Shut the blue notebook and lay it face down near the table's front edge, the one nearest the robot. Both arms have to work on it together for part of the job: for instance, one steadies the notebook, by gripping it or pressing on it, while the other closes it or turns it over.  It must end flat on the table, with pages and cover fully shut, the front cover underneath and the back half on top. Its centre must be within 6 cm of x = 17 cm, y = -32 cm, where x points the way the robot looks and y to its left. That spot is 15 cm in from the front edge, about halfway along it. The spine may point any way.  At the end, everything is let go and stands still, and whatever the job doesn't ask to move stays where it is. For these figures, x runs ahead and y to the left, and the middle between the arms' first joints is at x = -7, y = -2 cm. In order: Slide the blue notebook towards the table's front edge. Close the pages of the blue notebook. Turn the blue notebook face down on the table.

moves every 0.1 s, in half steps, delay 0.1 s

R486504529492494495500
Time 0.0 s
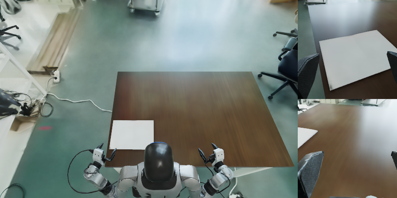C557 R581736323465526590594507534082e566743259 L443738323537524590593494463083e458747258

R475508560483486491500
R444516585473478484481
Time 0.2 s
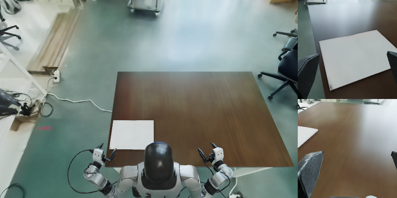C557 R580737326463529588593507536082e568742260 L443738323537524590593494463083e458747258

R421526590467476483481e568474573
R396536582464474481470e557476588
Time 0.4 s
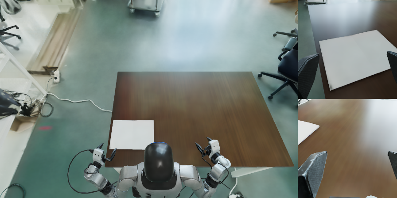C557 R575738334459538583590505543069e574741266 L443738323537524590593494463083e458747258

R381540573464474481479
R370544558466474481471
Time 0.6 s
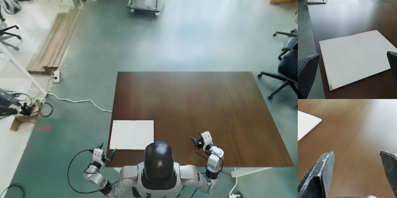C557 R566740342456549575587503549050e579739274 L443738323537524590593494463083e458747258

R369548548468476478480
R368554536468478476475
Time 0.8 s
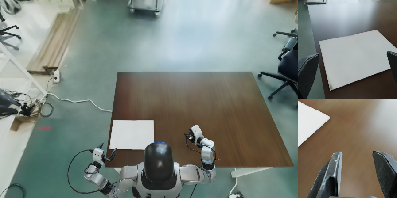C557 R555742348453557567583503556031e580737286 L443738323537524590593494463083e458747258

R366556530468478476484
R355558513471474484487
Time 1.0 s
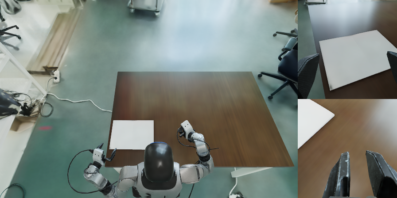C557 R547745353455563564581499558019e580735295 L443738323537524590593494463083e458747258

R348554512477472490494
R361556513489476493494
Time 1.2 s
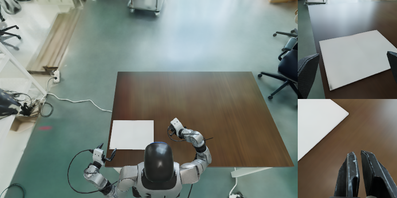C557 R534750355454570554576501565006e577732305 L443738323537524590593494463083e458747258

R369552520498478494500
R376552528504484496500e435496541
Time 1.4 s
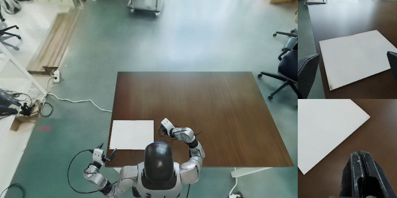C557 R518757355450574544569504572000e568733312 L443738323537524590593494463083e458747258

R372552530506488498500e425492538
R379554523504494500500
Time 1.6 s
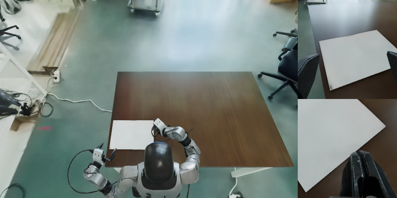C557 R507762356449575541566503575000e561734315 L443738323537524590593494463083e458747258

R389556523
R419546522506500498500
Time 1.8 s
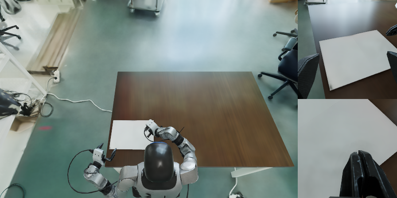C557 R496768357448575540564504577000e554734317 L443738323537524590593494463083e458747258

R442536523508502497500
R459524517508500499500
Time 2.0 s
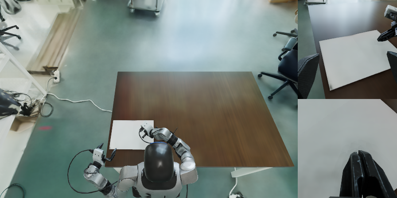C557 R489774358449576540565504576000e548735317 L443738323537524590593494463083e458747258

R465516515508500501500
R471512514508498501500
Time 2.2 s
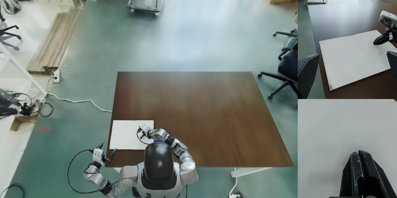C557 R486777358449576541565503576000e545735317 L443738323537524590593494463083e458747258

R479518510
R490518503
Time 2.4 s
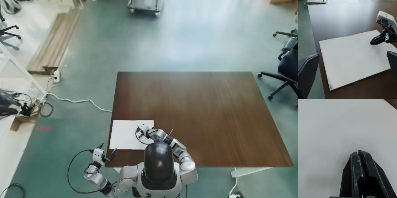C557 R483777360447573543565502576000e543735317 L443738323537524590593494463083e458747258

R500514498
R506512496498498494500
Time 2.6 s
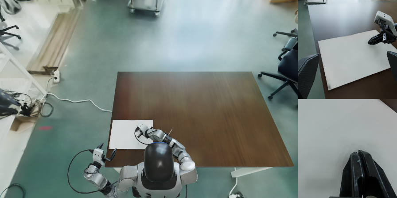C557 R482777361446572544565502576000e542735317 L443738323537524590593494463083e458747258

R508512495497498492500
R508512493497498492500
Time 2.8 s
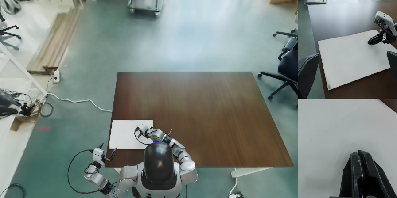C557 R482777361446571544565502576000e542735317 L443738323537524590593494463083e458747258

R508512493497498492500
R508510493497498492500
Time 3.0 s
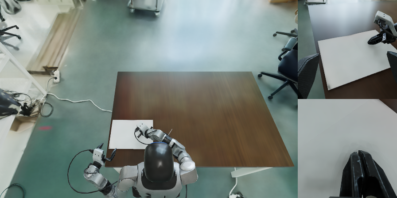C557 R482777361446571544565502576000e542735317 L443738323537524590593494463083e458747258

R510512493495498492500
R508512493495498492500
R508512493495498492500
R508512493497498492500
R508512493497498492500
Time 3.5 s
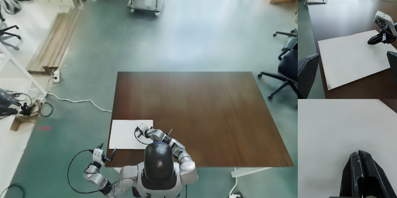C557 R482777361446571544565502576000e542735317 L443738323537524590593494463083e458747258

R508512493497500492500
R515518491495500492500 L505504510498504502500
R521526488495500492500 L510508521498506502500
R529524482496500494500 L516512531496508504500
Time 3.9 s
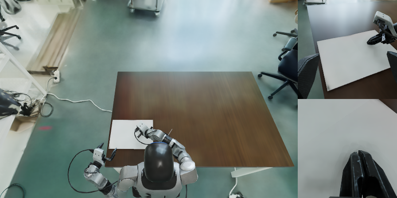C557 R482777361446571545565502576000e542735317 L444738324539524589592494462083e458748259

R538524479495502490500 L521514533494510506500e480488496
R556522474493504488500 L529518536493514509500e477486494
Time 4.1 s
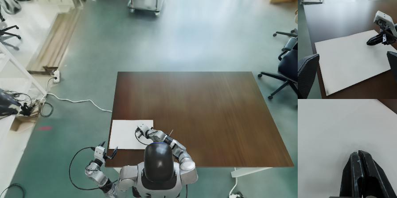C557 R482777361444569546565503576000e544736316 L445740326540526588592494460083e457747260

R568522469493506488500 L543516539495518508500
R583522463491506489500 L556520544496520506490
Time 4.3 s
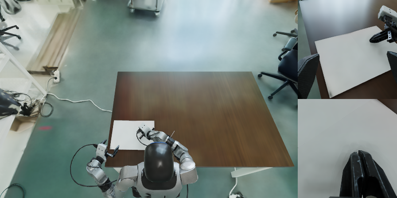C557 R485777359444569546566502575000e548738314 L448742329543529586590495457083e455746259

R593522461491508489500 L563524541495520510490
R599522458491508487500 L567528537493520511481
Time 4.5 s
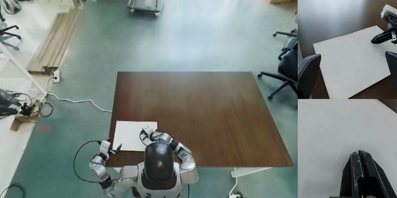C557 R491777357445569548567503574000e553740311 L453743333548531582587496451076e454747261

R597522456493508487500 L573528530493520513486
R597522456491508487500 L574528526493518511479
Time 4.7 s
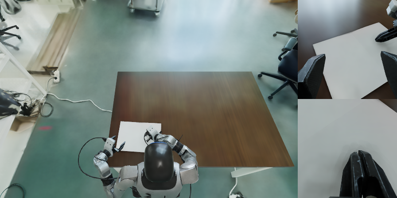C557 R499777354446569549570503572000e559741308 L459746336551534579584497446064e454747263

R597520458491508489500 L578528522493518511485
R599522458491508489500 L580526520493518511478
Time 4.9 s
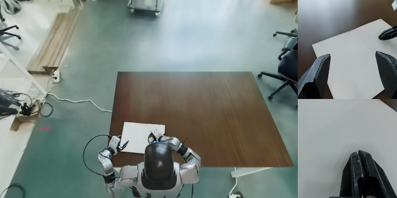C557 R506777352448569550571503570000e565741304 L465749338555537575581498442051e454748265

R599520458493510488500e555494440 L579526516493518511485e492500521
R595518459493510488500e551490438 L579524512495518510480e492500523
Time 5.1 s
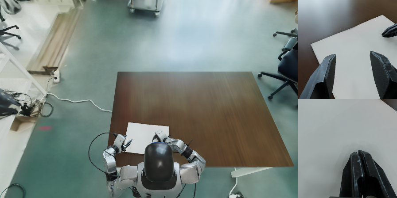C557 R513777349449569552573503568000e571740299 L472751340557540571578499438037e454748267

R597518460493510488500 L581524510495518510486
R602520464493508487500 L583522508497518508483
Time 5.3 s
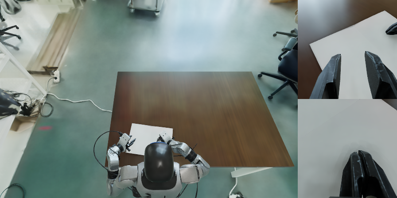C557 R518777346450569553575504566000e574740295 L477753341559543568576499435027e453748268

R602518464493510488500 L583522506495516510489
R602520464493510488500 L582522502495516508491
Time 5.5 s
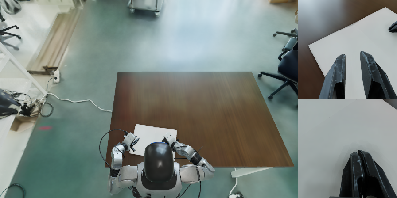C557 R527777343452569554577503564000e580737288 L486756342562546563571500430013e453749272

R601520462493512488500 L582522500495516508495
R601520462493512488500 L582522498495516508493
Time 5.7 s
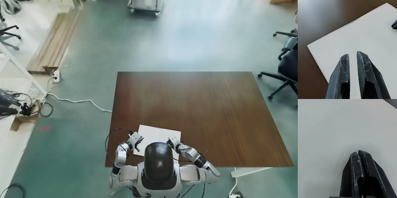C557 R534777340453569555578504562000e584733283 L493758342564549559568500426006e454750275

R602518464493512488500 L584522498497516508500
R604520464491512489500 L584522496497516508500
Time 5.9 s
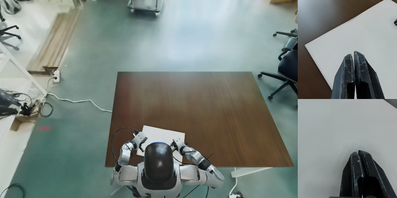C557 R541777338455569557580503560000e587729278 L500760342566551555564500423000e455751279

R606518466493512488500e510464447 L582522496495516508500
R608520464493512488500e506468447 L582520494495516510500
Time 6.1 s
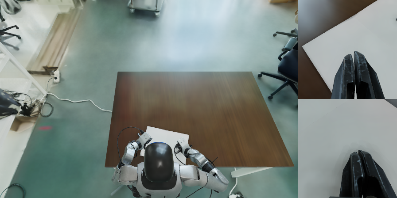C557 R546777336456569557581504559000e589726274 L506761341567553552561500421000e457751282

R610518463493514488500 L582522494495516510500
R610520463491514489500 L578520492495516508500
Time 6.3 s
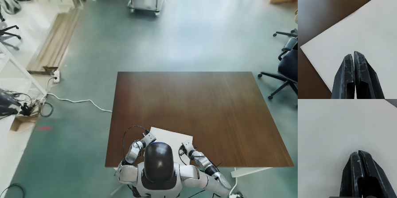C557 R553777333457569558582504557000e589723269 L513763341568556548557501418000e460752287

R611520461491514489500 L574518492495516508500
R609520461491514489500 L566514493497514508500
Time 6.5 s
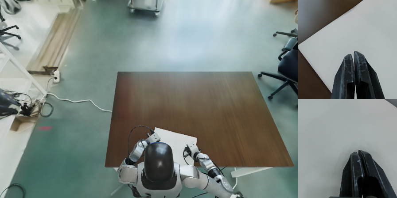C557 R562777330459569560584503554000e590719265 L521765340569559542552500415000e465752291

R609520459489516489500 L560512495497512508500
R595520463489514489500 L550508496498510506500
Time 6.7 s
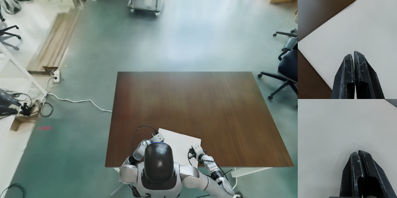C557 R569777328460568561585503552000e590717263 L527767339569562537548499412000e468752294

R582520466489514491500 L546506498500510506500
R568518469487512493500 L540504499500510504500
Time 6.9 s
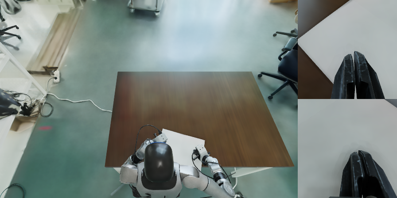C557 R575777326462569562586502550000e590716261 L531768338569563534546498411000e471752296

R560516469487512493500 L540500499500510504500
R544516473487510493500 L526496502502506502500
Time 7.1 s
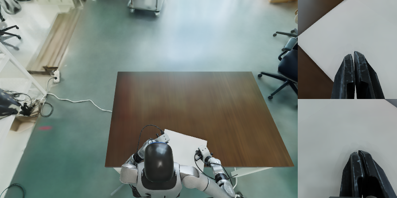C557 R579777325463569562587501550000e589716261 L534769338569565532543498410000e473752298

R532516477490510495500 L516492503
R525516482490508495500 L506492504
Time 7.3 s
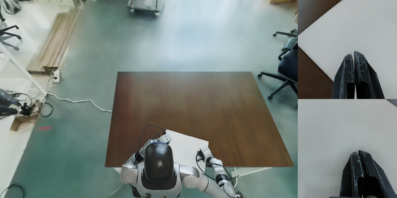C557 R581777324465570562587501549000e589716261 L536770338569566530542498409000e474751299

R523516482490508495500 L506488504
R523516482490508495500 L508488503
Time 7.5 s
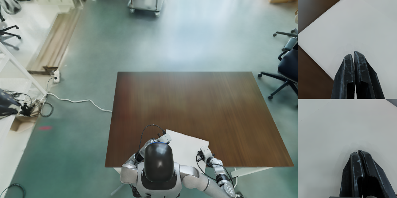C557 R581777324465570563587501549000e589716260 L536770338569566530542498409000e474751299

R523516482490508495500 L506488504
R521516484490508495500 L504490506
R521516482490508495500 L504492504
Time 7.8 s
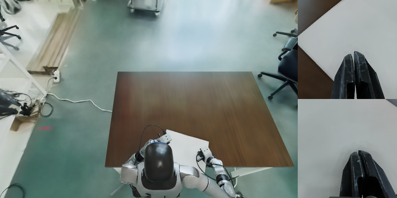C557 R581777324465570563587501549000e589716260 L536770338569566530542498409000e475751299

R521516484490508495500 L504494502
R521516484490508495500 L502496500
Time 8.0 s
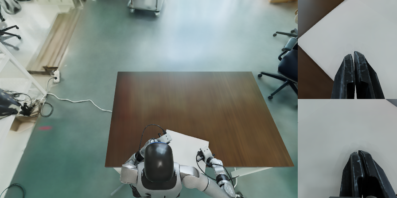C557 R581777324465570563587501548000e589716260 L536769338569565531542499409000e475751299

R521516484490508495500
R521516482490508495500
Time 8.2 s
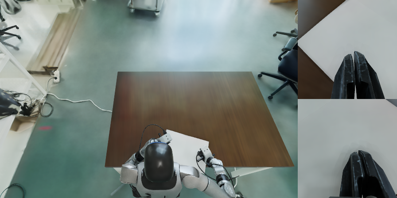C557 R581777324465570563588501548000e589715260 L536769338569565531541499409000e475751299

R521516482490506495500
R521516484490506497500
R522500478490508497500 L502502506
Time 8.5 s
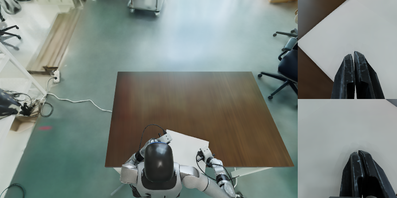C557 R581777324465570563588501548000e589715260 L536769338569565531541499409000e475751299

R522484474490510499500 L505506510
R521468456491518511500 L505512512
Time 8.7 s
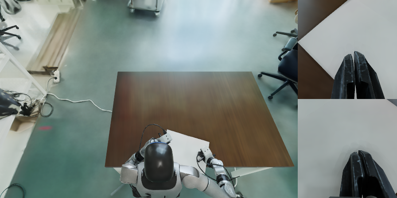C557 R583777322466572561588501547000e589714260 L537769338569565531541500409000e475751300

R516452453496522522500 L505514510
R514442453505528534514 L505514508
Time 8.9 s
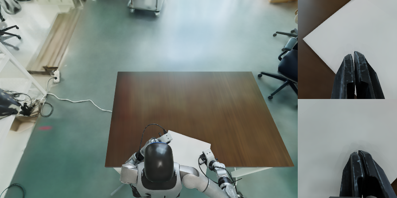C557 R585776316468575558591507541000e589710256 L537770339569565531541500409000e475751300

R515440455509532537508 L503516508
R516454451507536542515 L502516506
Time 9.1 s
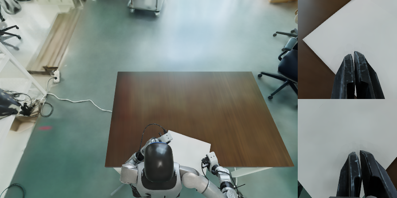C557 R585773311466573559592514535003e587707253 L537770340569565531541500409000e475751300

R520464448505538542509 L500518504
R520476448505538542519 L500520502
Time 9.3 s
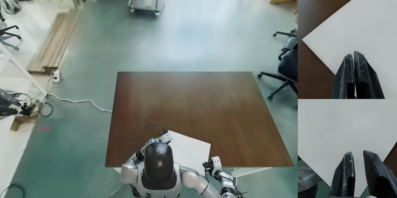C557 R585770305463568564593526526012e585705249 L538772340569565531541500409000e475751299

R520482444503538542514 L500520502
R520490446501538542515 L498520502
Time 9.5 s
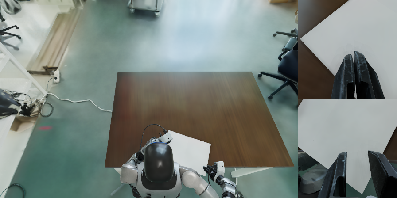C557 R586767300462561570590541513027e582705245 L538773341570565531541499409000e475751299

R516498447497540544509 L498520500
R514508453497540544506e481526485 L498522500
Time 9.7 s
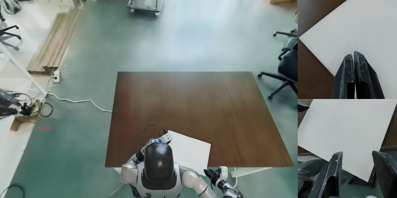C557 R587767295462556574585553504037e580707243 L538775341570565531541499409000e475752298

R515514459499540544500e483532489 L498522500
R514526469497538544500 L498522500
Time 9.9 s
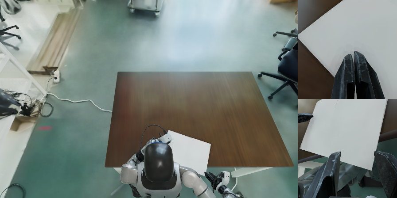C557 R588768291463551578576564495040e578709242 L538776341570565531541499409000e475752298

R512534477495538542500 L498522500
R509524483496528528500 L496518498
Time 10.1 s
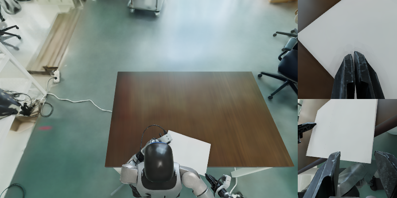C557 R588770290464546581566574487040e578713242 L539777341570564532541500409000e475752297

R507510487497516512500 L494518496
R507500491498506502500 L492518495494498504500
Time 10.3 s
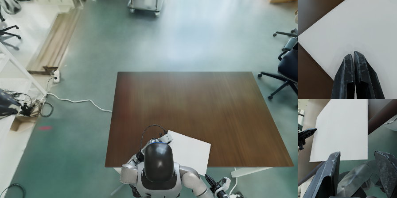C557 R588772289467544583559579482040e577715243 L539777342571563532541501409000e475752297

R508498495 L490518495494498504500
R508498495 L490518495494498504500
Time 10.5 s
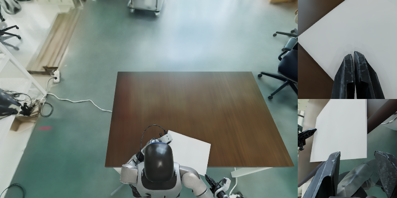C557 R588772288467544583558579481040e577715243 L539777342571563532541501409000e475752297

R508496495 L492518495494498504500
R506498498 L492516495494498504500
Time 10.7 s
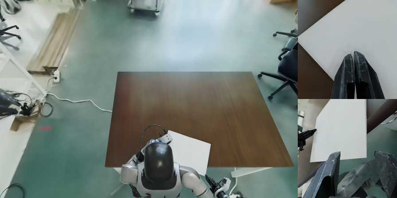C557 R588772288467544583558579481040e577715243 L539777342571562532541501409000e475752297

R504498498 L490516495494498504500
R504498500 L492514495494498504500
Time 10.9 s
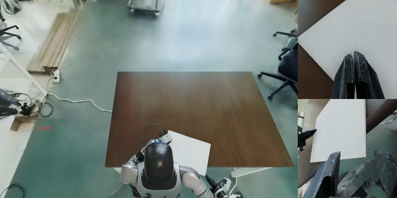C557 R589772288468544584558579480040e577715243 L539777342571562532540501409000e475752297

L492514495494498504500
L492514495494498504500
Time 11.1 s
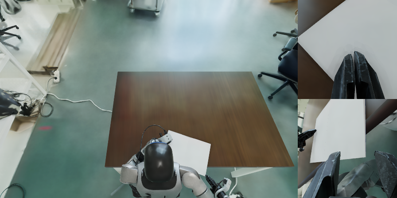C557 R589772288468544584558579480040e577715243 L539777342571562532541501409000e475752297

L492514495496498504500
L492514495
L492512495
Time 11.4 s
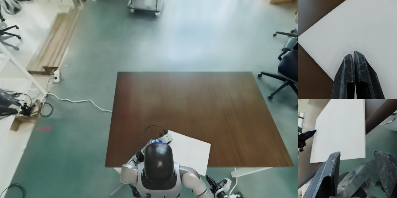C557 R589772288468544584558579480040e577715243 L539777342571562532541501409000e475752297

L492512495
L492512495494498504500
L494512496
L492512497
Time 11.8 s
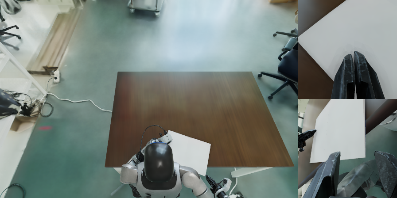C557 R589772288468544584558579480040e577715243 L539777342571562533541501409000e475752297

L492512497
L492512497
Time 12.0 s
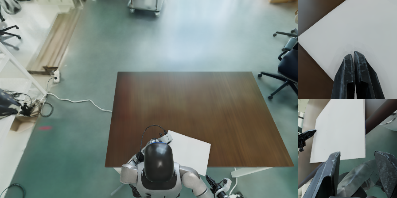C557 R589772288468544584558579480040e577715243 L539777342571562533541501409000e475752297

R493510513 L492512495
R486520527500502500500 L492512495
R479528538500504502500 L492512495
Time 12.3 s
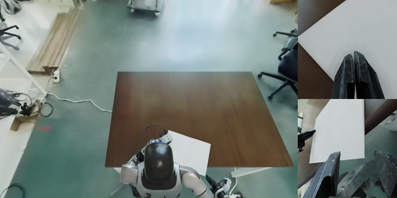C557 R589772288468545584558579480040e577715243 L539777342571562533541501409000e475752297

R473530538 L492512497
R473530538500504502500 L494512496
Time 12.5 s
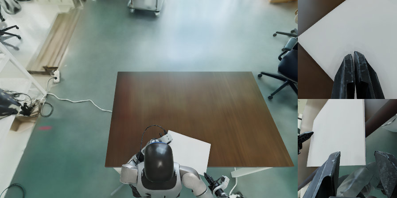C557 R588775292470545584558579479040e577717243 L539777342571562533541501409000e475752297

R473530538 L494512494
R480506526 L492512495
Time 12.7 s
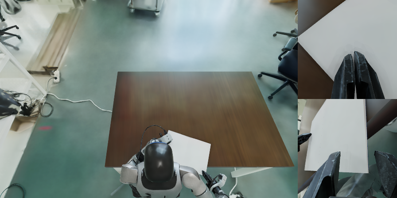C557 R586778295471544585557579478040e576719244 L539777342571562533541501409000e475752297

R489482511 L492512497
R492460505500500500495 L492512497
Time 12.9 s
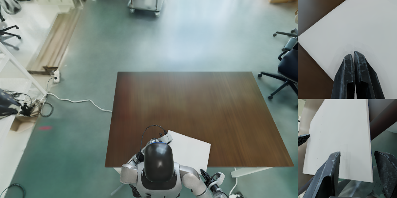C557 R584778297471545585557579477040e576720244 L539777342571562533541501409000e475752297

R497448508504500500495 L492512497
R491440513504500502487 L492512497
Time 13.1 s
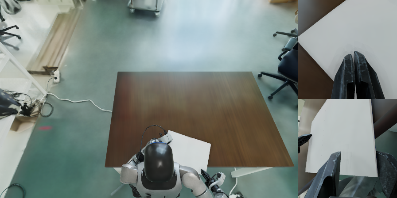C557 R584775296472546584557578476037e576716242 L539777342571562533541501409000e475752297

R487438515504498502490 L492512495
R479436518504498502485 L492512495
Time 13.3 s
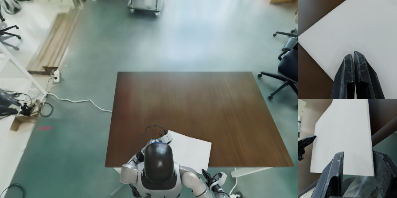C557 R584771296472546584557578476031e576713241 L539777342571562533541501409000e475752297

R475438520506498502490 L492512495
R472442522504498498486e481466481 L494512496
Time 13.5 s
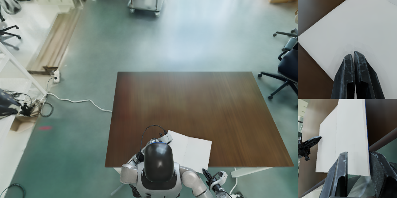C557 R583765297472547584557578476020e575707239 L539777342571562533541501409000e475752297

R470446522503498492490 L494512496
R467452521498498480488 L492512497
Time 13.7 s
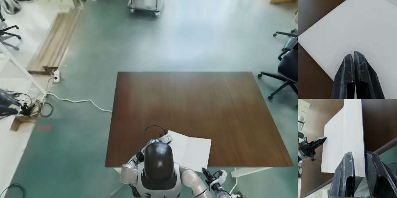C557 R581760298473547584558578476010e573704237 L539777342571562533541501409000e475752297

R467458521494498470494 L492512495
R467466521489498463500 L492512495
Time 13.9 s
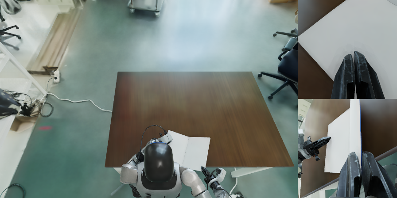C557 R578756299474549583562574476003e571700236 L539777342571562533541501409000e475752297

R467468521489498459500 L492512497
R464470521489498457500 L494512494
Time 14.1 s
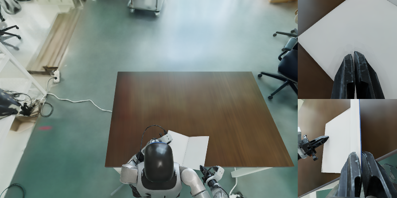C557 R575753300480555581570566473003e567696234 L539777342571562533541501409000e475752297

R462474521489498459498 L494512494
R475484516494498472498 L494512494
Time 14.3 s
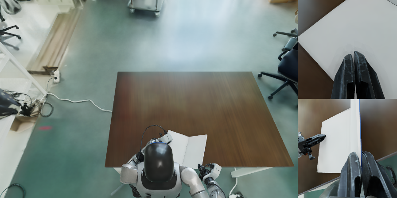C557 R572751301487560579577556470003e564692233 L539777342571562533541501409000e475752297

R487494511497498486498 L494514494
R496500504 L493512492
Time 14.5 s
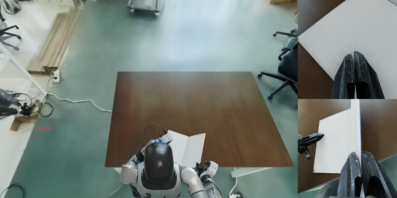C557 R570749302491562578581550469003e562691233 L539777342571563533542501409000e475752297

L493512492
L493512492
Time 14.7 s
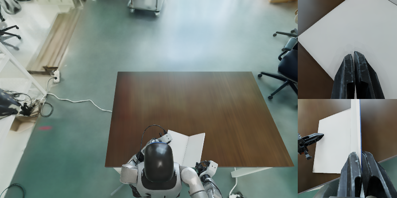C557 R570749302491562578582549470003e562691233 L539777342570563534542501409000e475752297

L493512492
L495512492
L495512492
L493512492
L493512492
L495512492
L495512492
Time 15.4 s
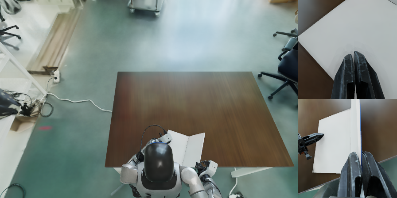C557 R570749303492563578582549470003e562691233 L539777342570563534542501409000e475752297

L493512492
R513498507500496496498 L493484492
R525496514500490496498 L493456492
R538492521497486492498 L485456493496498500500
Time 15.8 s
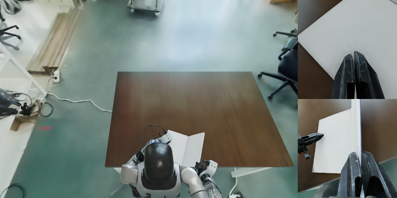C557 R570749303490563577583548472003e564691234 L538777342568566532542500409000e475752298

R546486523497486492498 L484456503504496494500
R557482532497484486498 L467458509507490491514
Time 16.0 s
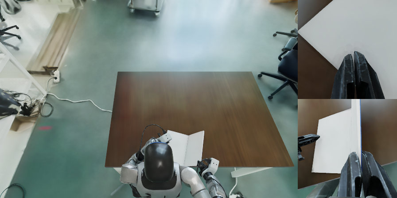C557 R573748305487564576586546477003e568690236 L535775341566568531544498410000e475751299

R563478541499480484498 L449456512508484493509
R570478553498472478498 L433450513508480493521
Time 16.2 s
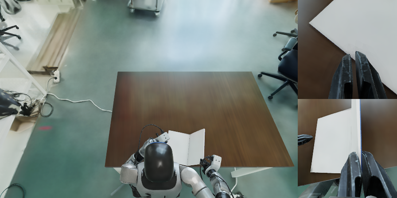C557 R577748308485566574589542481003e573688240 L531774341565568534548498412006e473752298

R575478562500468472498 L425446516508478493516
R571478567504466468498 L423448516508476493526
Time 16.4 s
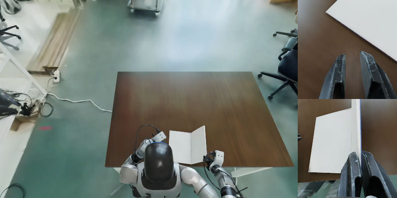C557 R582747313481568571593536491003e579687245 L524771341562568538553498415019e470752296

R567480565505468465498 L429450516508478493518
R561480559507468463498 L447458514508484493517
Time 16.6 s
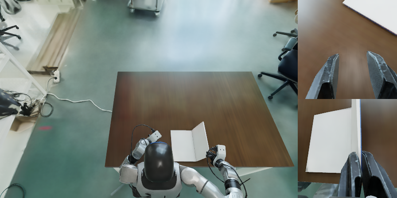C557 R587746318479570568596528501003e584687251 L517768342560568543560498420036e467752295

R552482556509468461498 L461466513510488495510
R544484549513468459498 L483474509508494495505
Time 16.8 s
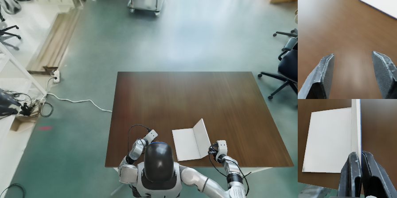C557 R591745323479572567598518512003e587688256 L512766343557568546564498423046e465751295

R537484543515468459498 L497478508508500495500
R530490530515470461498 L503482508508502495500
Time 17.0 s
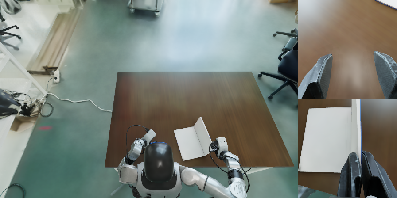C557 R594745326480572566598509520003e588688259 L510765343557567548566498425049e464751294

R524492522517470461498 L507482508508502495500
R517496511521470460498 L507482508508502495500
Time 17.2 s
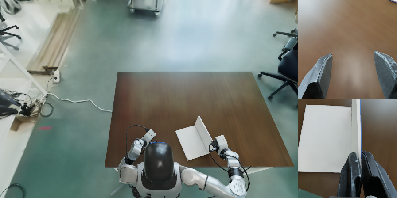C557 R596745329482572567595494531003e589688261 L509765343556568547566498425049e464751294

R510498503521470460498 L507482508508502495500
R506502494523472460498 L507484508508502497500
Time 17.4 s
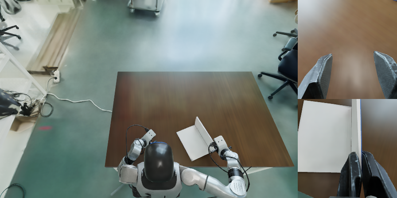C557 R598746329484571568590482540003e589689261 L510765343557567548566498425049e464751294

R501504490525472460498e493528466 L506488504506502498500
R495510482527472460498e489534461 L504494502
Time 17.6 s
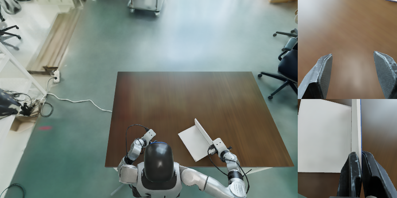C557 R598747328487569571584469545003e589691258 L510764344557566549566499424049e464751294

R490514479529474460498
R484524473529474460498
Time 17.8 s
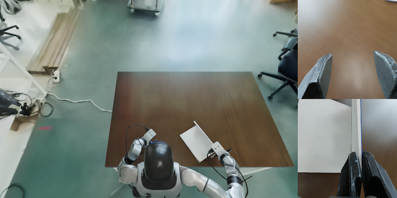C557 R599748326491565576577456547003e588694255 L510763344558565550565500424049e464751295

R480526475531476459498
R476534476533480459498
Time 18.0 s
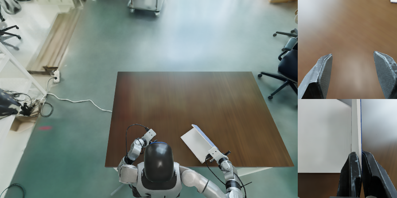C557 R598751323493559581567443547003e586697251 L510763344558565550565500424049e464751295

R474540476533484461498
R472540480522488474514
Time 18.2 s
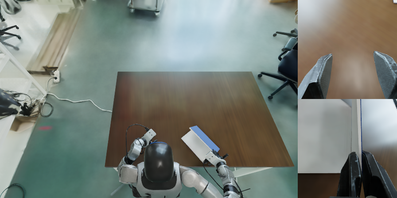C557 R598753322495553584560434545003e585700249 L510763344558565550565500424049e464751295

R473538484509490489514
R479536488500494498523
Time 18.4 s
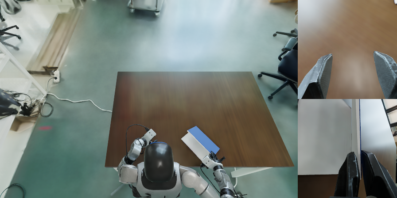C557 R595757319497546589551424541011e583706246 L510763344558565549565500424049e464751295

R485538489500498500515
R487538493500500500521
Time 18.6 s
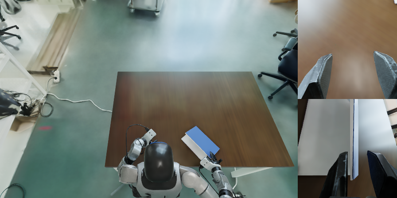C557 R594761318496546589550424541025e582708246 L510763344558565549565500424049e464751295

R490540495500498500514
R492542495500498500510
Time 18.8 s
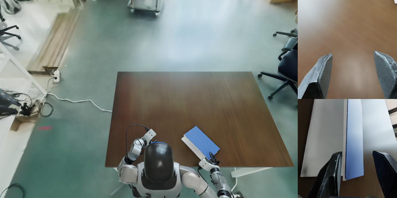C557 R593764318497546589550424541039e582711246 L510763344558565549565500424049e464751295

R492542495e490538503
R489528485
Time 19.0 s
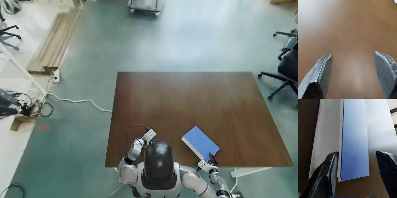C557 R592768317497545589550424541045e581714246 L510763344558565549565500424049e464751295

R484512475
R482500469
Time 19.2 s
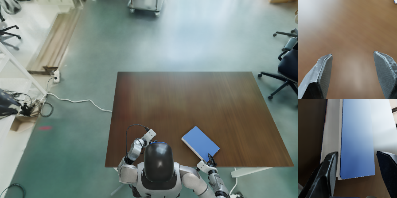C557 R592770316497546589550424541046e580716246 L510763344558565549565500424049e464751295

R477498468
R475492468
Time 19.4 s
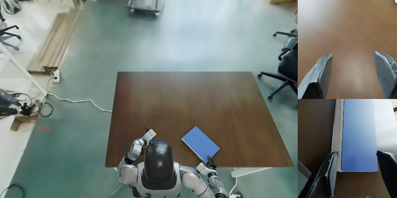C557 R590771312497546589550424541046e579715244 L510763344558565549565500424049e464751295

R475490464
R475478466
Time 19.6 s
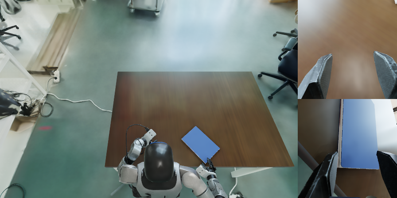C557 R589771310497546589550424541046e578714243 L510763344558565549565500424049e464751295

R478466470
R482454479
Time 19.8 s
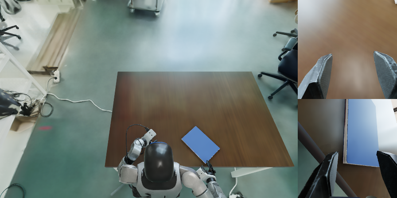C557 R587769305497547588550424542046e576711240 L510763344558565549565500424049e464751295

R485446487
R490462497
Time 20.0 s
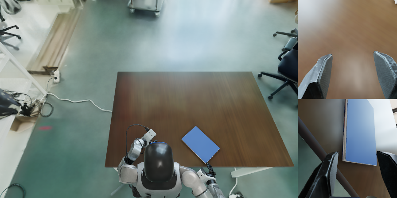C557 R586765302497547588549424543046e574707238 L510763344558565549565500424049e464751295

R496478504
R498492506
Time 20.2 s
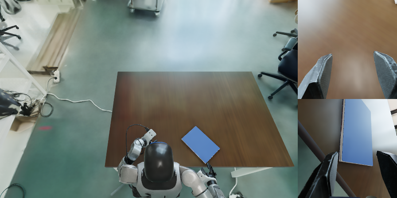C557 R585762302496547588549424542046e573704237 L510763344558565549565500424049e464751295

R500494504
R500496504
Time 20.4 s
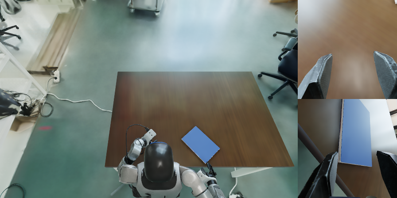C557 R585762302496546589549424542046e573704237 L510763344558565549565500424049e464751295

R500496504
hold
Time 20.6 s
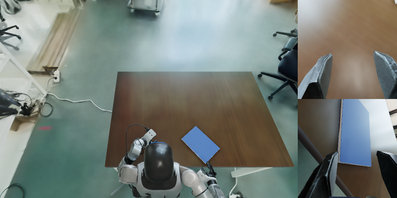C557 R585762302496546589549423542046e573704237 L510763344558565549565500424049e464751295

hold
hold
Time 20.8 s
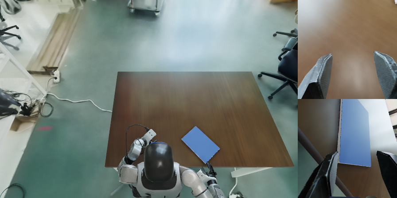C557 R585761302496545589550424541046e573704237 L510763344558565549565500424049e464751295

hold
hold
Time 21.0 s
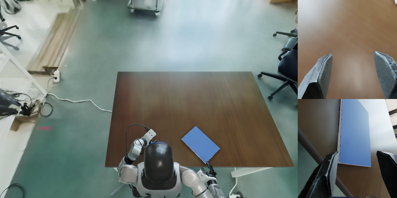C557 R585761302496545589550424541046e573704237 L510763344558565549565500424049e464751295

hold
hold
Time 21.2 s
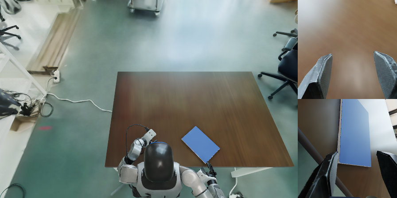C557 R585761302496545589550424541046e573704237 L510763344558565549565500424049e464751295

hold
hold
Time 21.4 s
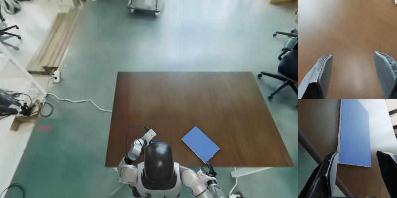C557 R585761302496545589550424541046e573704237 L510763344558565549565500424049e464751295

hold
hold
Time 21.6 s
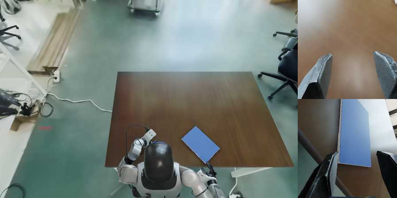C557 R585761302496545589550424541046e573704237 L510763344558565549565500424049e464751295

hold
hold
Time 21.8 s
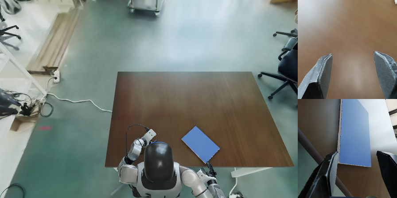C557 R585761302496545589550424541046e573704238 L510763344558565549565500424049e464751295

hold
hold
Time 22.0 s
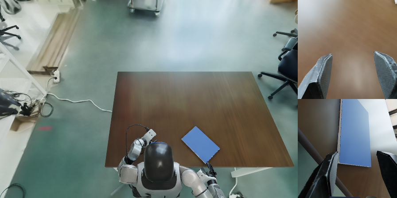C557 R585761302496545589550424541046e573704238 L510763344558565549565500424049e464751295

done
